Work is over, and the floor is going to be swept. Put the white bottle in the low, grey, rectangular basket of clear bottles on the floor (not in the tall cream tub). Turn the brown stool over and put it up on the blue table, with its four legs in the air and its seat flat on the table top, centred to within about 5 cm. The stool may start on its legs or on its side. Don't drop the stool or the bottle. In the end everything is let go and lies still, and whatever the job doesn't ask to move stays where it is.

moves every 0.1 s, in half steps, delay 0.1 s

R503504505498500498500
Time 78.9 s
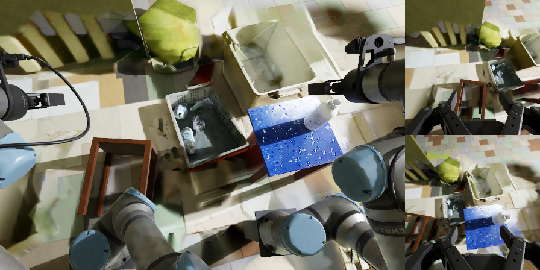C570 R585641333494588547599500512088 L405645321499588547599497509088

R517518519488498492500
R535540537476496483500
R555562555464494477500
R574582563456492477500
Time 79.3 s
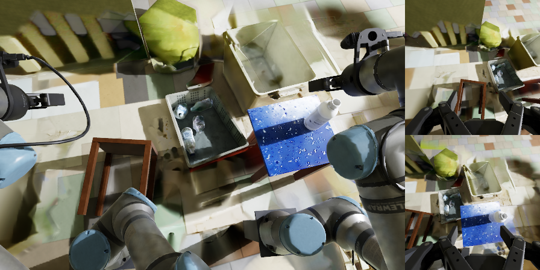C570 R589646337500592538599495513088 L405645321499588547599497509088

R592600565447492481500
R605612558442490486500
R613620548441490493500
R612618534446490498500
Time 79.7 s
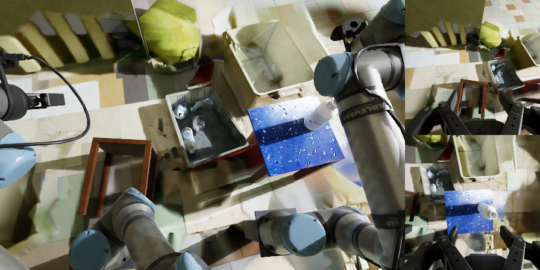C570 R607665349509599505597490522088 L405645321499588547599497509088

R601608520452492505500
R580588509462494506500
R552556503477496505500
R523524501490498502500
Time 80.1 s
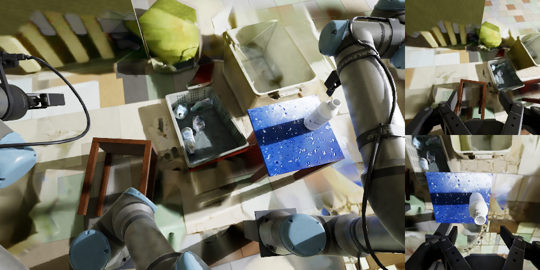C570 R624683352508597477596499528088 L405645321499588547599497509088

R506504501
hold
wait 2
R500512498
R501524494
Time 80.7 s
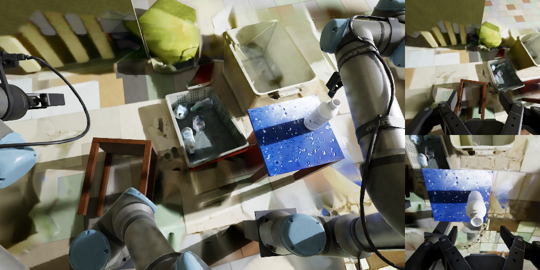C570 R626685352507597475596500529088 L405645321499588547599497509088

R502532491
R502532491
R501522494
R501522494
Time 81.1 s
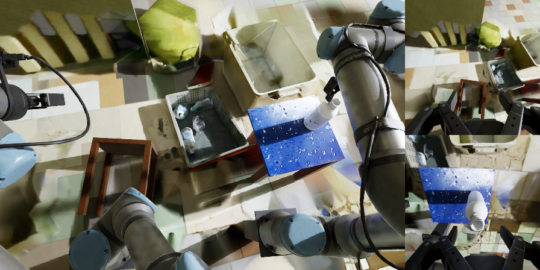C570 R626691351507596475596500529088 L405645321499588547599497509088

R503524493
R502530491
R502530491
R501522494
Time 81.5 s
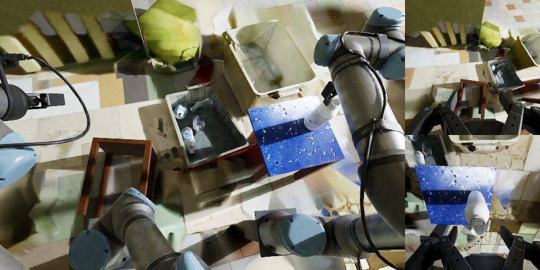C570 R626696349507596475596500529088 L405645321499588547599497509088

R502512498502500500460
R502502500500500500460
R502500500500500500460
R500498500500500500460
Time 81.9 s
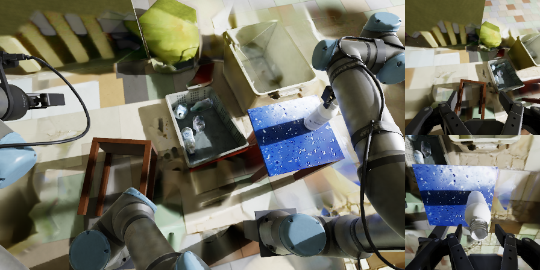C570 R626698349507597475596500529063 L405645321499588547599497509088

R500500500500500500460
R500498500500500500460
R500498500500500500460
R500498500500500500460
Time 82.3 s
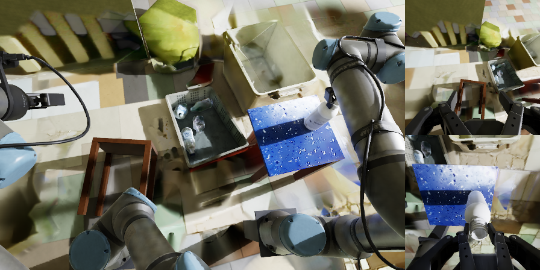C570 R627698349507596475596500529043 L405645321499588547599497509088

R481462498500486500460
R462426496500474500490
R433410494502470500490
R420422491502476500490
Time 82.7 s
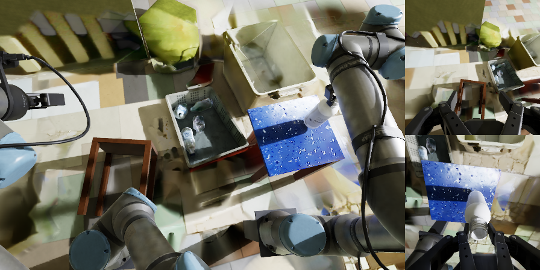C570 R622690348510596476592500538043 L405645321499588547599497509088

R443456494500486500490
R477482497
hold
hold
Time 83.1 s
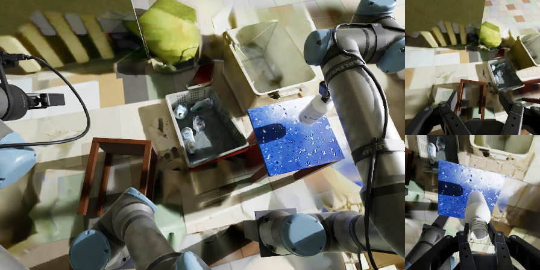C570 R613682347512597477589500546043 L405645321499588547599497509088

hold
R480502504
R431508513500494500490
R366516522500486500490
R307524518500478500490
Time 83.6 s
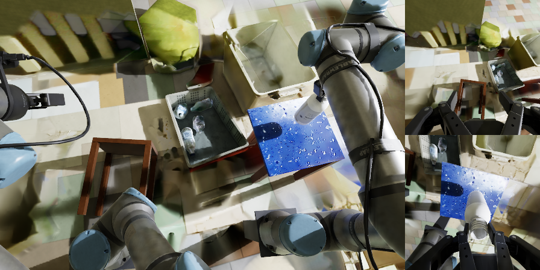C570 R606683349512597477588500548043 L405645321499588547599497509088

R276526505500476500490
R269528484500476500490
R287526466500478500490
R328522456500482500490
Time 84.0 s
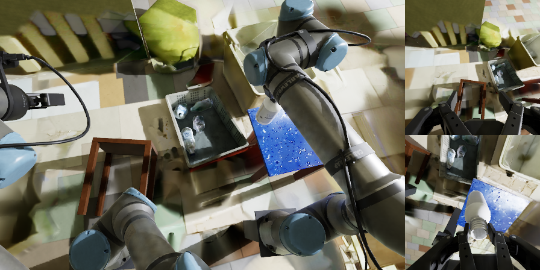C570 R566687349516597479580500560043 L405645321499588547599497509088

R390514465500488500490
R451504484
R489500496
hold
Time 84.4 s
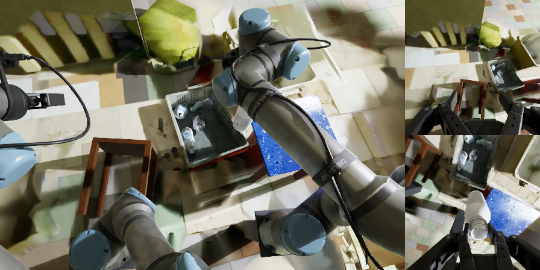C570 R547690343517597480575500566043 L405645321499588547599497509088

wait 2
R495510507
R481536523
R459578546
R440622563500498500490
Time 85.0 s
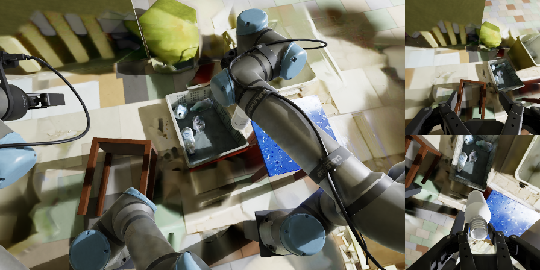C570 R545693346517597481575500566043 L405645321499588547599497509088

R430660573
R428694571500496498490
R430720565500496498490
R438740551
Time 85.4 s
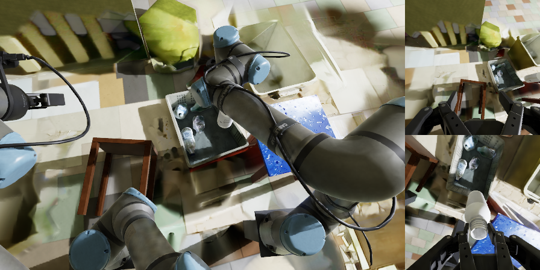C570 R534718358517597481574500567043 L405645321499588547599497509088

R449748536500496500490
R463746517
R475732499498494500490
R489708486
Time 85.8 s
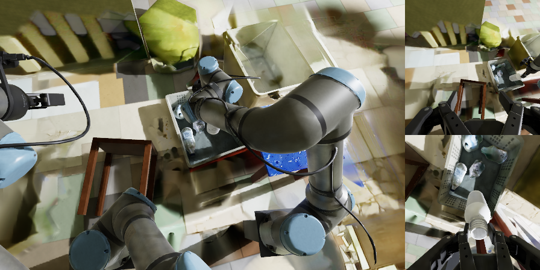C570 R524768365518597482573500569043 L405645321499588547599497509088

R498674480
R503632479
R505582485
R502536491
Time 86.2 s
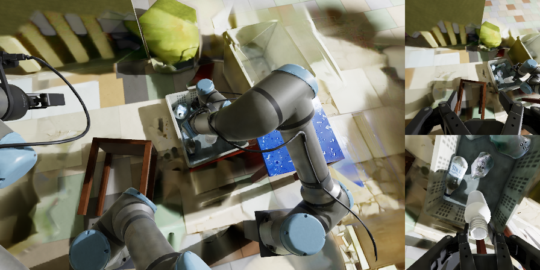C570 R523796363518597481572500570043 L405645321499588547599497509088

R501510496
R500502498
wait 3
R500514500
R500524500
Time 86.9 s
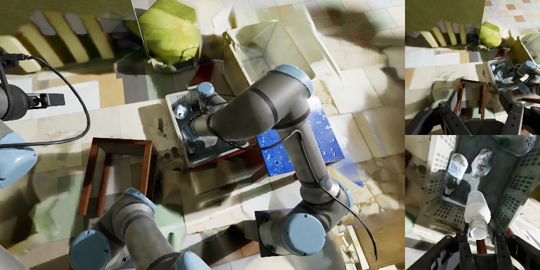C570 R523801362518597481572500570043 L405645321499588547599497509088

R500534500
R500532500
R500534500
R498532500
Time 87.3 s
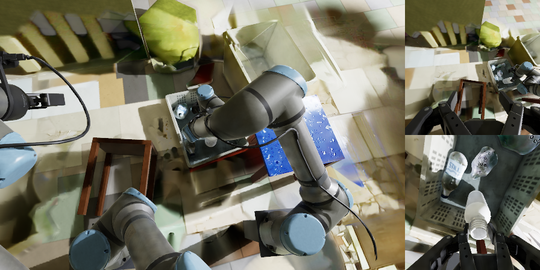C570 R524807362518597481572500570043 L405645321499588547599497509088

R498522500
R500516500
R500514500
R500512500500498500540
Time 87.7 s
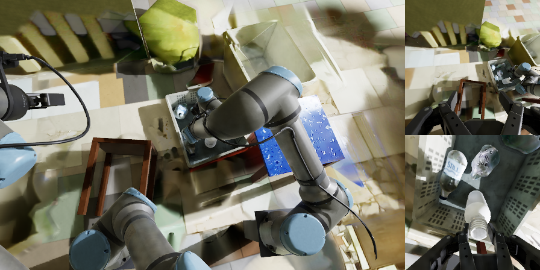C570 R523811362518597481572500570043 L405645321499588547599497509088

R500506502500498500540
R502458502497504497540
R505418503492512494537
R517386511490514494524
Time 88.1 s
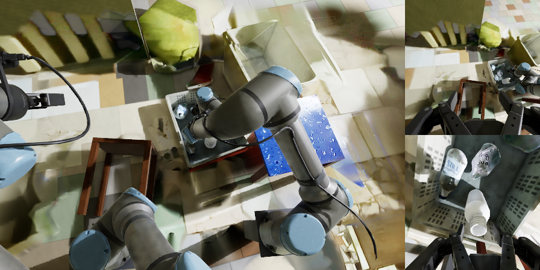C570 R524808361519596479572500569070 L405645321499588547599497509088

R527390519493512495512
R522430516497506497500
R508470508
hold
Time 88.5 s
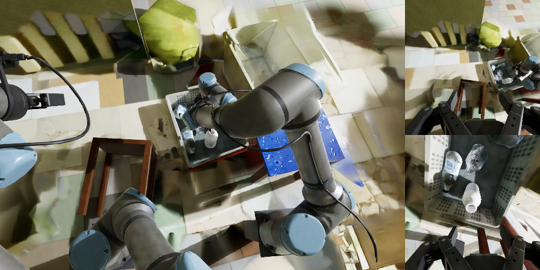C570 R527792364521594474577501564088 L405645321499588547599497509088

hold
R499488506
R500454527505504503500
R502398557510508508500
R513340585517514513500
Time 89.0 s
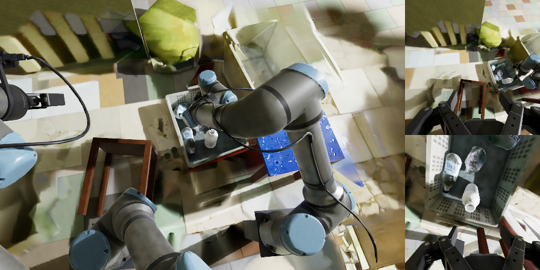C570 R527787366520595475577500563088 L405645321499588547599497509088

R526288599521518514500
R547242600526522517500
R571200589529524518500
R553300552519516512500
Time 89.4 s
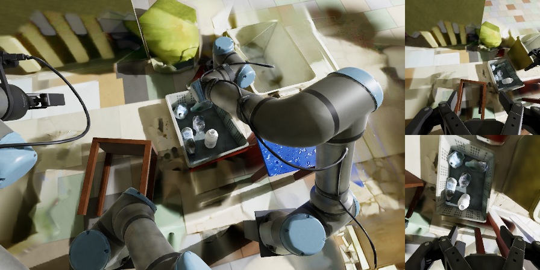C570 R533747384508599487584500554088 L405645321499588547599497509088

R569282534521516512500
R598240515525520513500
R589268511523518511500
R597272483525518509500
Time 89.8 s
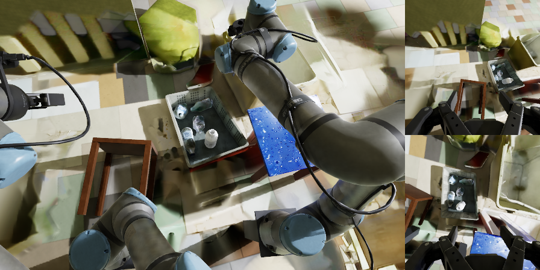C570 R546708390500600500589500545088 L405645321499588547599497509088

R620244449527520510500
R606274454525518511500
R604292425525518509500
R615284392526520508500
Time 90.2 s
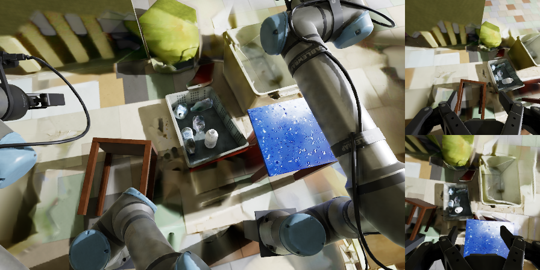C570 R566661383494598517594500533088 L405645321499588547599497509088

R601308404524518507500
R589340392522514505500
R589344367522516505500
R610308324528520508500
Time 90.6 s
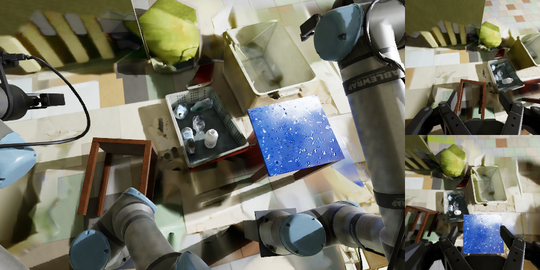C570 R584628364493594532597500522088 L405645321499588547599497509088

R584356342524516505500
R558400376517512504500
R535442420511508502500
R515476466504504501500
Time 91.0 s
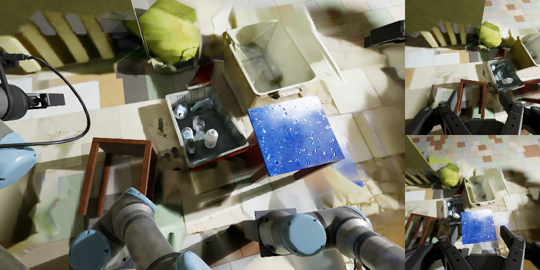C570 R599602337494589546599500513088 L405645321499588547599497509088

R502494491
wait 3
L495506505500502500500
L482520518497508503500
L463544537494520508500
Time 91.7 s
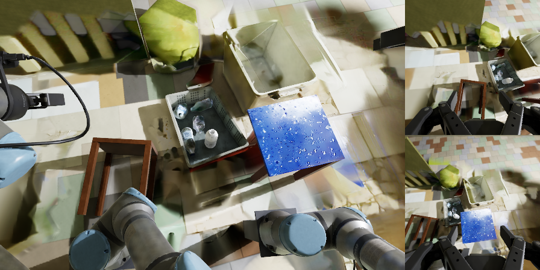C570 R600601334494588547599500512088 L404645321499588547600497509088

L447572557490530512500
L438600573489540513500
L435628586487546515500
L439658592484554518500
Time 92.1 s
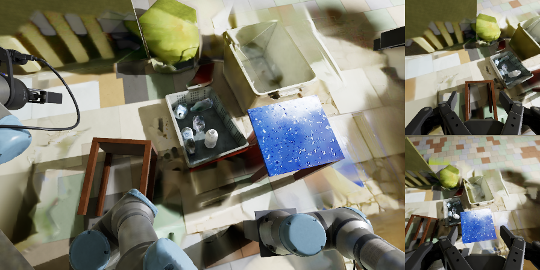C570 R600600334494588547599500512088 L394659332501591541599504489088

L447686594482560518500
L462710588482566518500
L479730579482570518500
L500744564482574518500
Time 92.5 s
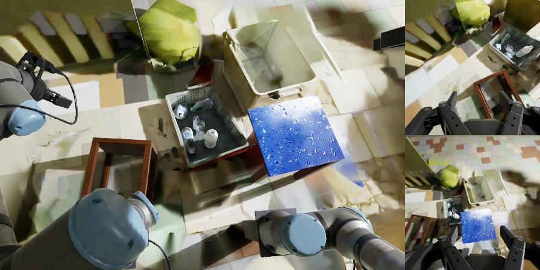C570 R600600334494588547599500512088 L385694349504595530586512451088

L518752545481574517500
L534750525481574515500
L548742502481572515500
L558728483482568512500
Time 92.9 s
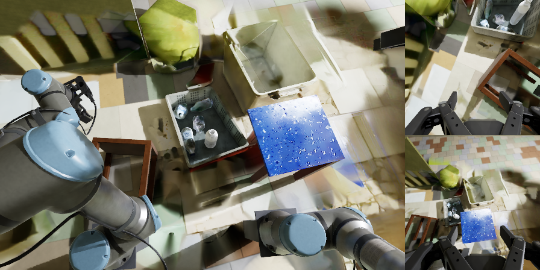C570 R600600334494588547599500512088 L388740357504599516552512416088

L562708466484564510500
L562682455485558507500
L557652450487552507500
L549620452489542505500
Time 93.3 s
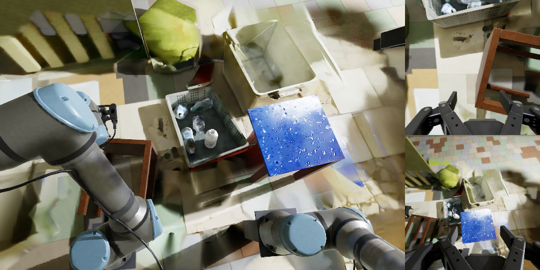C570 R600600334494588547599500512088 L399777351502600505514505401088

L536586461491530504500
L523552474495518503500
L512522489498508500500
L503506497
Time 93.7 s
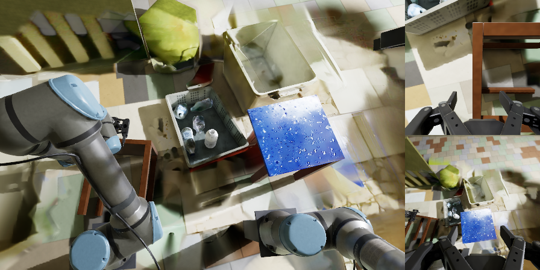C570 R600600334494588547599500512088 L405791345500600500496500400088

hold
hold
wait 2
L500512500
L502524500
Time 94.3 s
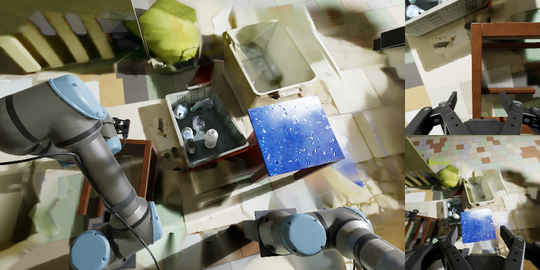C570 R600600334494588547599500512088 L405792345500600500496500400088

L504534499
L504532501
L504532501
L504530501
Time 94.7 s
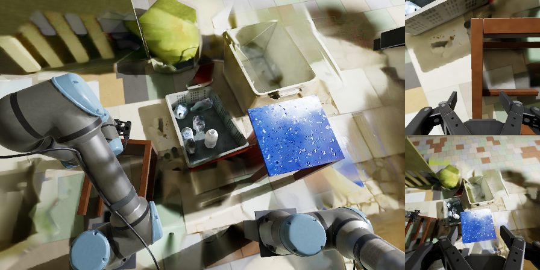C570 R600600334494588547599500512088 L406797345501600500496500400088

L504532501
L504532501
L504532501
L504532499
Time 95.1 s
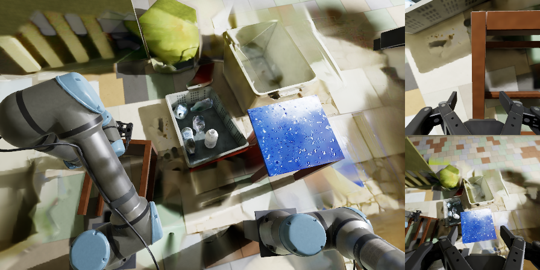C570 R600600334494588547599500512088 L406803345501600500496500400088

L504532501
L504532501
L502518502500500500460
L502506500500500500460
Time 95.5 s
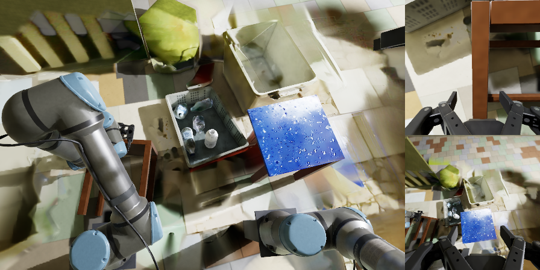C570 R600600334494588547599500512088 L406808345501600500496500400088

L502498500500500500460
L502496500500500500460
L502496500500500500460
L502496500500500500460
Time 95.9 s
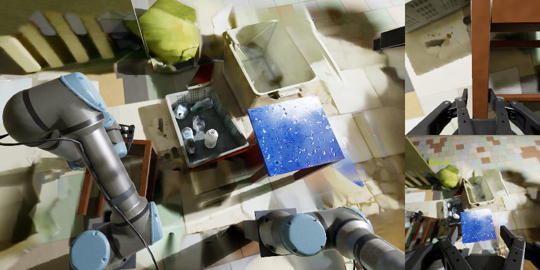C570 R600600334494588547599500512088 L406809345501600500496500400046

L502496500500500500468
L500494500500500500474
L500486502500500502474
L501480504500500500474
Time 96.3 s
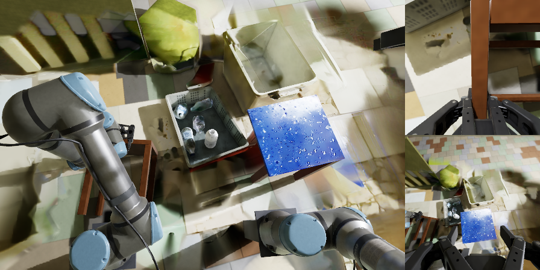C570 R600600334494588547599500512088 L407808345501600500496500400026

L502458510500502500490
L501440514
L500430520500512502490
L501434522500518502490
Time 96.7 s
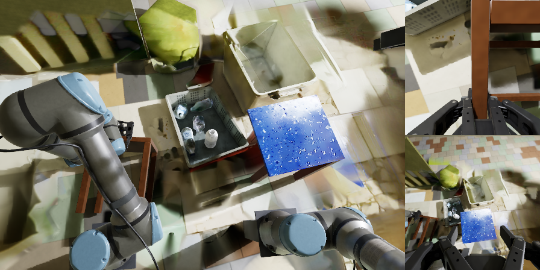C570 R600600334494588547599500512088 L407800347501600500494500400026

L502438526498530500490
L502440528498534500490
L502442528496540501490
L504444528495542503490
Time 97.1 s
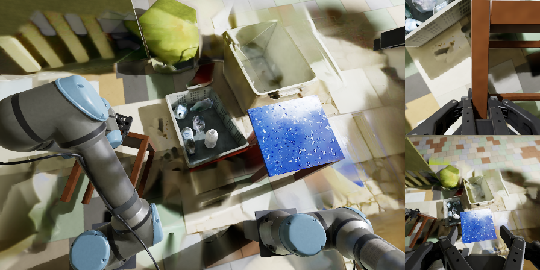C570 R600600334494588547599500512088 L407789351500600498476498403026

L502446528493544504490
L502448528493544504490
L500452527493544504490
L500452527493544506490
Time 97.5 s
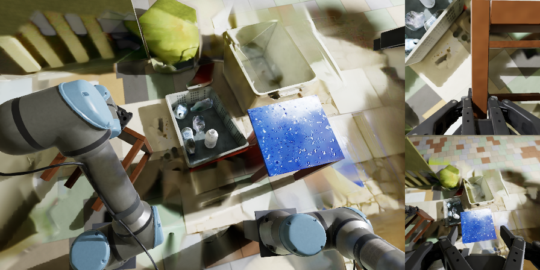C570 R600600334494588547599500512088 L408779356497600494450493413026

L501454524492544508490
L501454524492542508490
L501458522494544508490
L499458523495544507490
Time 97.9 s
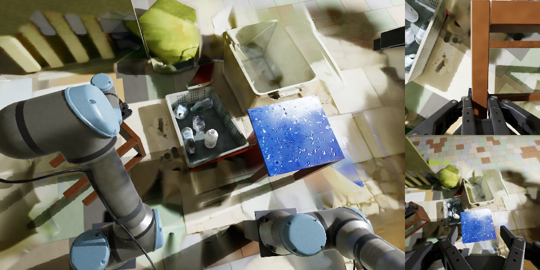C570 R600600334494588547599500512088 L408771360491599490429487431026

L501460522496544509490
L499460523494542510490
L500464520496544509490
L498464519496544509490
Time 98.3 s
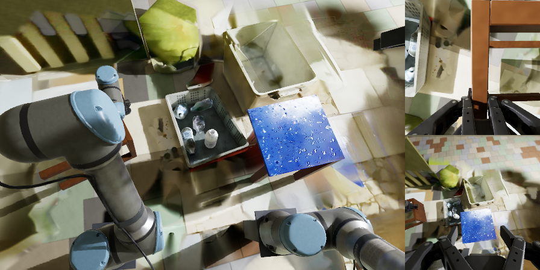C570 R600600334494588547599500512088 L409765364483598490413481454026

L500466518498544511490
L500468518498542511490
L500470518498544511490
L500472516498544511490
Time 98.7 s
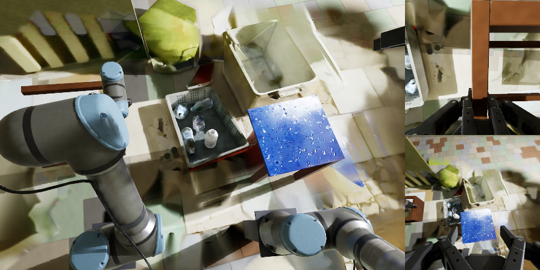C570 R600600334494588547599500512088 L409759367475597494405475480026

L499474515500544510490
L499476515500542510490
L499478513500544510490
L499478513503544512490
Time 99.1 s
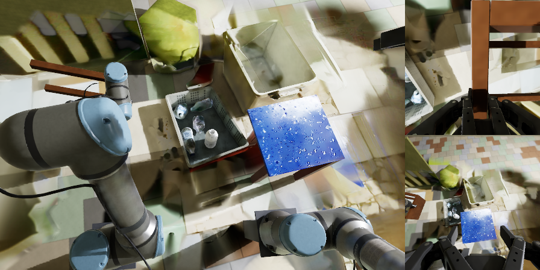C570 R600600334494588547599500512088 L409755369469595502405469507026

L500480510505544511490
L501480512505542511490
L500484510504536507490
L498488509504530507490
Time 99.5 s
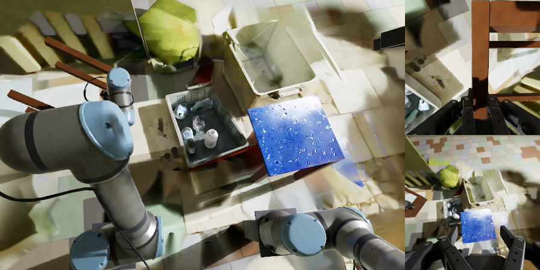C570 R600600334494588547599500512088 L409752371465593511412463529026

L499494504503516503490
L497494503500506502490
hold
L497496503
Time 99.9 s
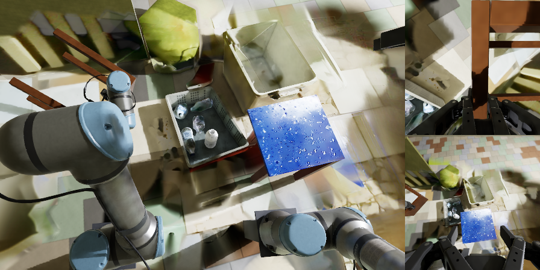C570 R600600334494588547599500512088 L409751372464592517417460540026

L497496503
L497496503
L498496502
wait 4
L508498500502504502490
L529492502504516501490
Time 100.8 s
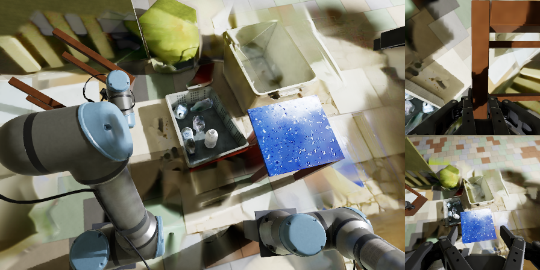C570 R600600334494588547599500512088 L409750372464592517417460540026

L560484503509530502490
L593474502513546501490
L618464496517558504490
L638452486522570507490
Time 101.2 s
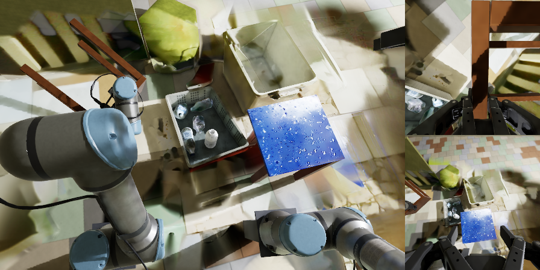C570 R600600334494588547599500512088 L420747372468590530428456553026

L650442475525576511490
L658432463527578512490
L657426451530578516490
L650424438531576518490
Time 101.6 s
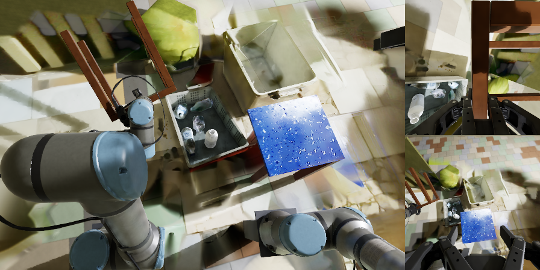C570 R600600334494588547599500512088 L448736368483581556462442572026

L638424428531570520490
L621428428531562518490
L599438431528552516490
L573452443521540514490
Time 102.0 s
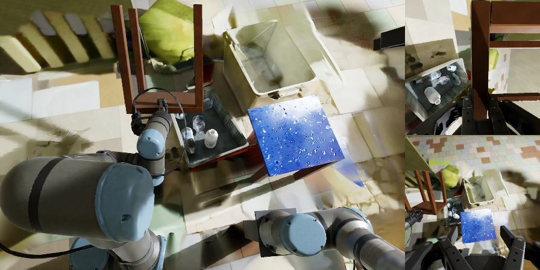C570 R600600334494588547599500512088 L472722355503567575501425567026

L545470463512524510490
L521488483507510503490
L505498495
hold
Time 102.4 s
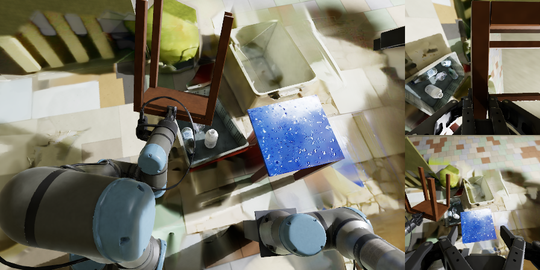C570 R600600334494588547599500512088 L480717349510561579514421559026

hold
hold
L512500506500504498490
L542496521505512493490
L585492542511524485490
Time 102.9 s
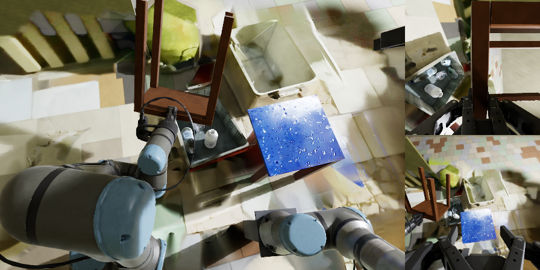C570 R600600334494588547599500512088 L481717350512560579514420559026

L631490553519536477490
L665490551524546472490
L688494536528554469490
L699504511529560467490
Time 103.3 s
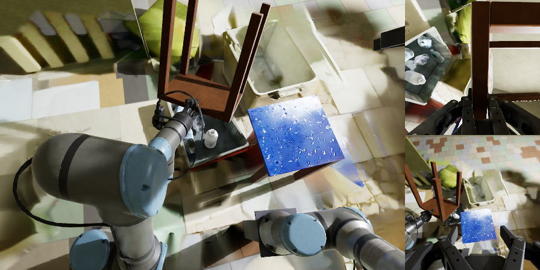C570 R600600334494588547599500512088 L505714359539546580513412545026

L700518478529566467490
L690534443530568471490
L671548413529568475490
L643562388528564477490
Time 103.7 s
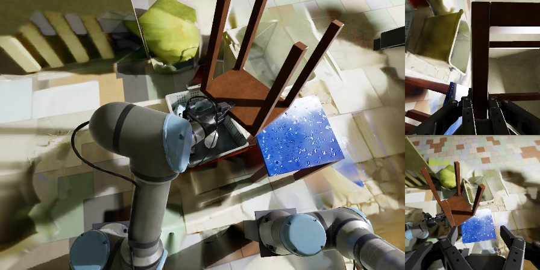C570 R600600334494588547599500512088 L541718354576520562508403521026

L612570377525558482490
L582570379522550487490
L554560402517538492490
L531540436511524493490
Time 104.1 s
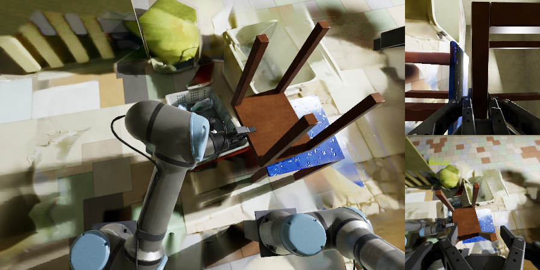C570 R600600334494588547599500512088 L561729333595503533502400504026

L512520471503510497490
L504506491
hold
hold
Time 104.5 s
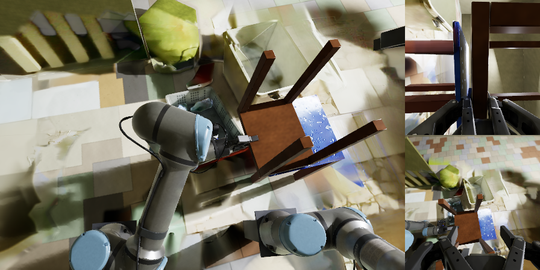C570 R600600334494588547599500512088 L563733327597500526500400501027

hold
L500502498
L500504500
L500506500
L500508500
L500508498
L500508500
L500508500
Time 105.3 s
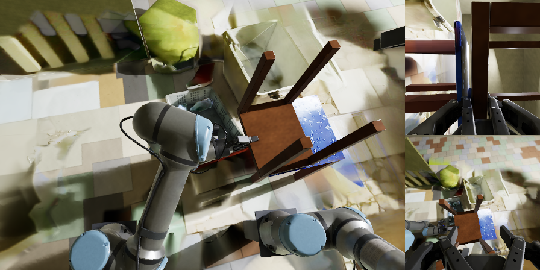C570 R600600334494588547599500512088 L563734327597500526500400501027

L500508500
L500508498
L500508500
L500508500
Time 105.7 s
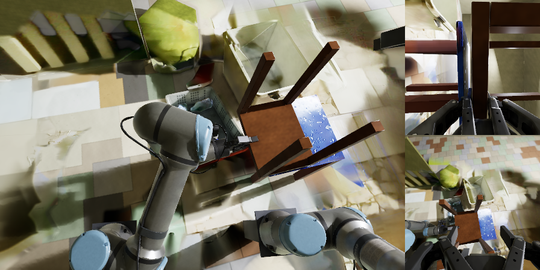C570 R600600334494588547599500512088 L563735327597500526500400501027

L500508500
L500508498
L500508500
L500506500
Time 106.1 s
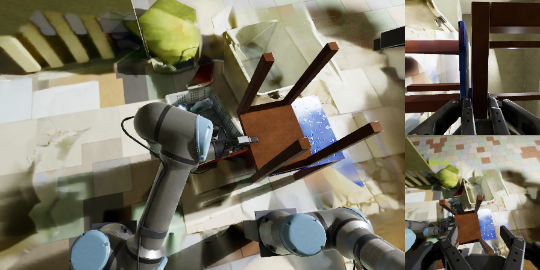C570 R600600334494588547599500512088 L563736327597500526500400501027

L500506500
L500508498
L500508500
L500508500
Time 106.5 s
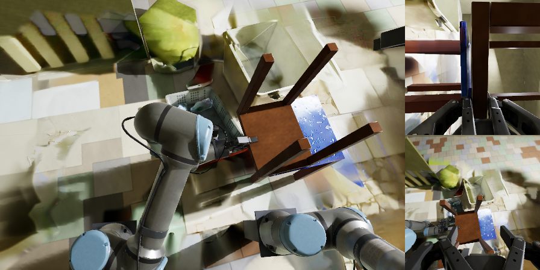C570 R600600334494588547599500512088 L563737327597500526500400501027

L500506500
L500508498
L500508498
L500508500
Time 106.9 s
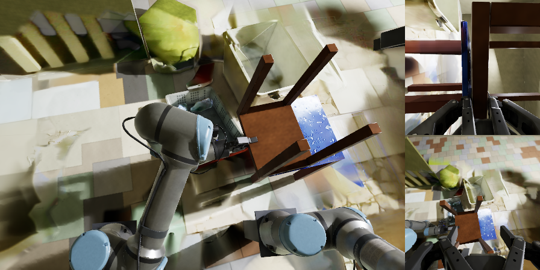C570 R600600334494588547599500512088 L563738327597500526500400500026

L500500500
hold
hold
hold
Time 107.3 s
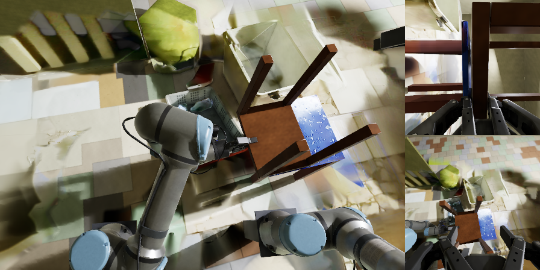C570 R600600334494588547599500512088 L563738327597500526500400501026

hold
L500508500500500500540
L500516500502500500540
L491516498500500508540
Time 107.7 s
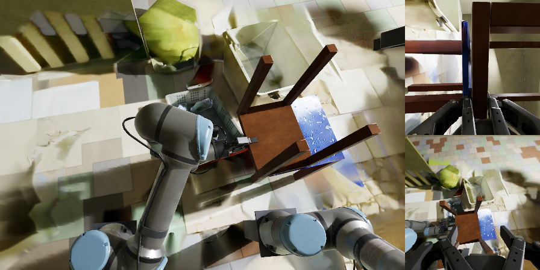C570 R600600334494588547599500512088 L563738327597500526500400500030

L485510495497500515540
L476500495492500526540
L474494495491500533530
L476482495490502539519
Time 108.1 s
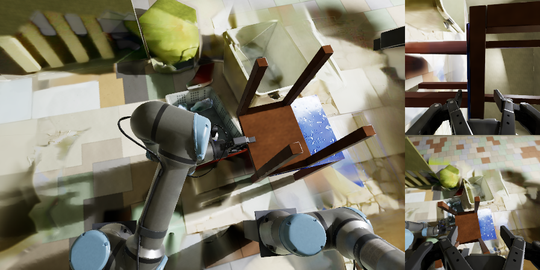C570 R600600334494588547599500512088 L561739326596512525511401503075

L479474497490500539507
L492464500492500537500
L502462500492500537500
L513468503493502532500
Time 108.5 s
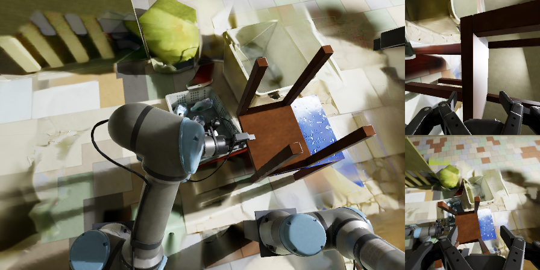C570 R600600334494588547599500512088 L558734326590536523535407509088

L517478502492502526500
L524492505495502515500
L528498506
L530502508
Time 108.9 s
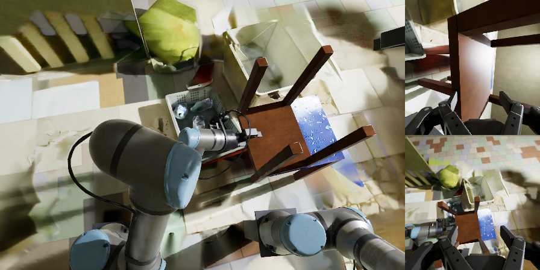C570 R600600334494588547599500512088 L561730326584550521549413512088

L532504507
L532504507
L532506507
L530506508
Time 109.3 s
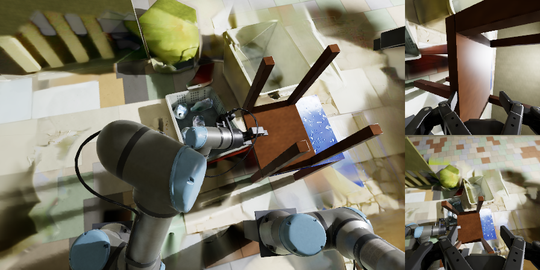C570 R600600334494588547599500512088 L567730328584550521549413512088

L530506508
L530506508
L532506507
L532506505
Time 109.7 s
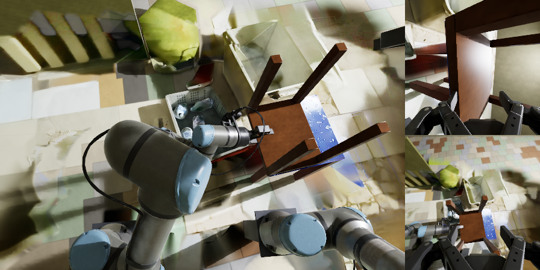C570 R600600334494588547599500512088 L573730329584550521549413512088

L530504506
L530504508
L530506508
L532506507
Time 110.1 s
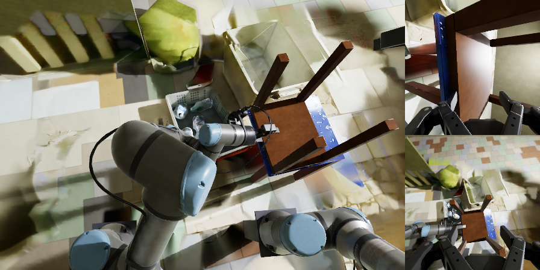C570 R600600334494588547599500512088 L578730331584550521549413512088

L530506506
L530506508
L530506508
L504494501
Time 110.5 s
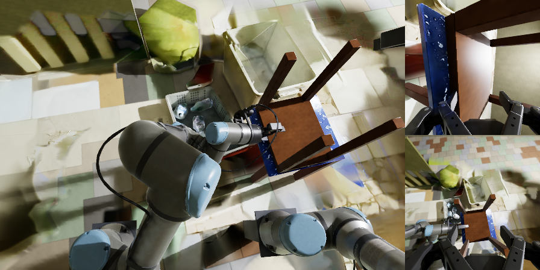C570 R600600334494588547599500512088 L584730332584550521549413512088

L478482493
L437456483
L418438481
L403426479
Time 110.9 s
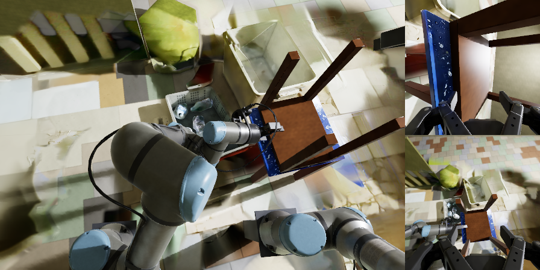C570 R600600334494588547599500512088 L579725330584550520549414512088

L405426478
L418438481
L433448484
L463474492
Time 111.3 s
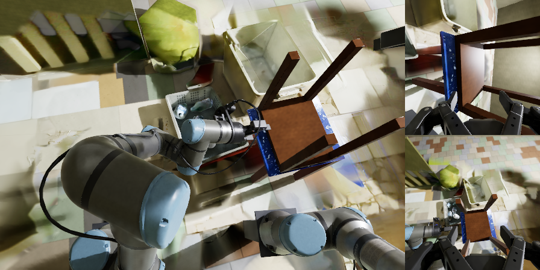C570 R600600334494588547599500512088 L562712326584550520549414512088

L485490497
hold
hold
hold
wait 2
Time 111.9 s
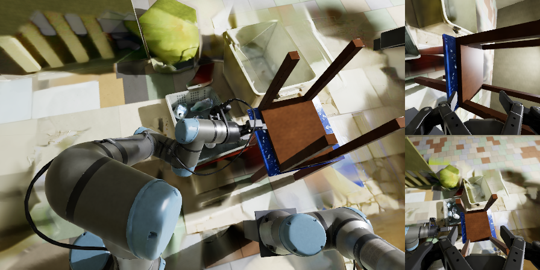C570 R600600334494588547599500512088 L559709326584550520549414512088

hold
hold
hold
hold
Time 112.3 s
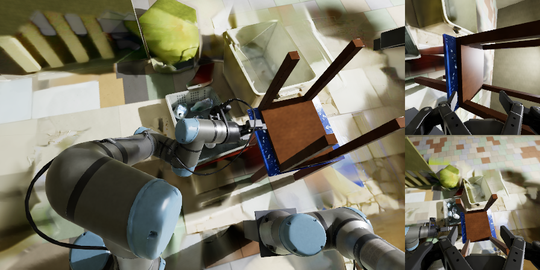C570 R600600334494588547599500512088 L559709326584550520549414512088

hold
hold
hold
hold
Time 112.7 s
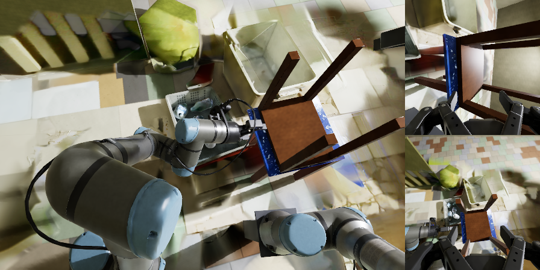C570 R600600334494588547599500512088 L559710326584550520549414512088

hold
hold
hold
hold
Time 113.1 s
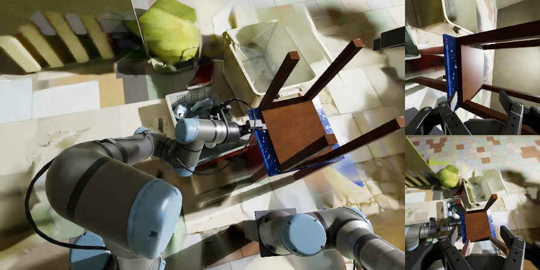C570 R600600334494588547599500512088 L559710326584550520549414512088

done
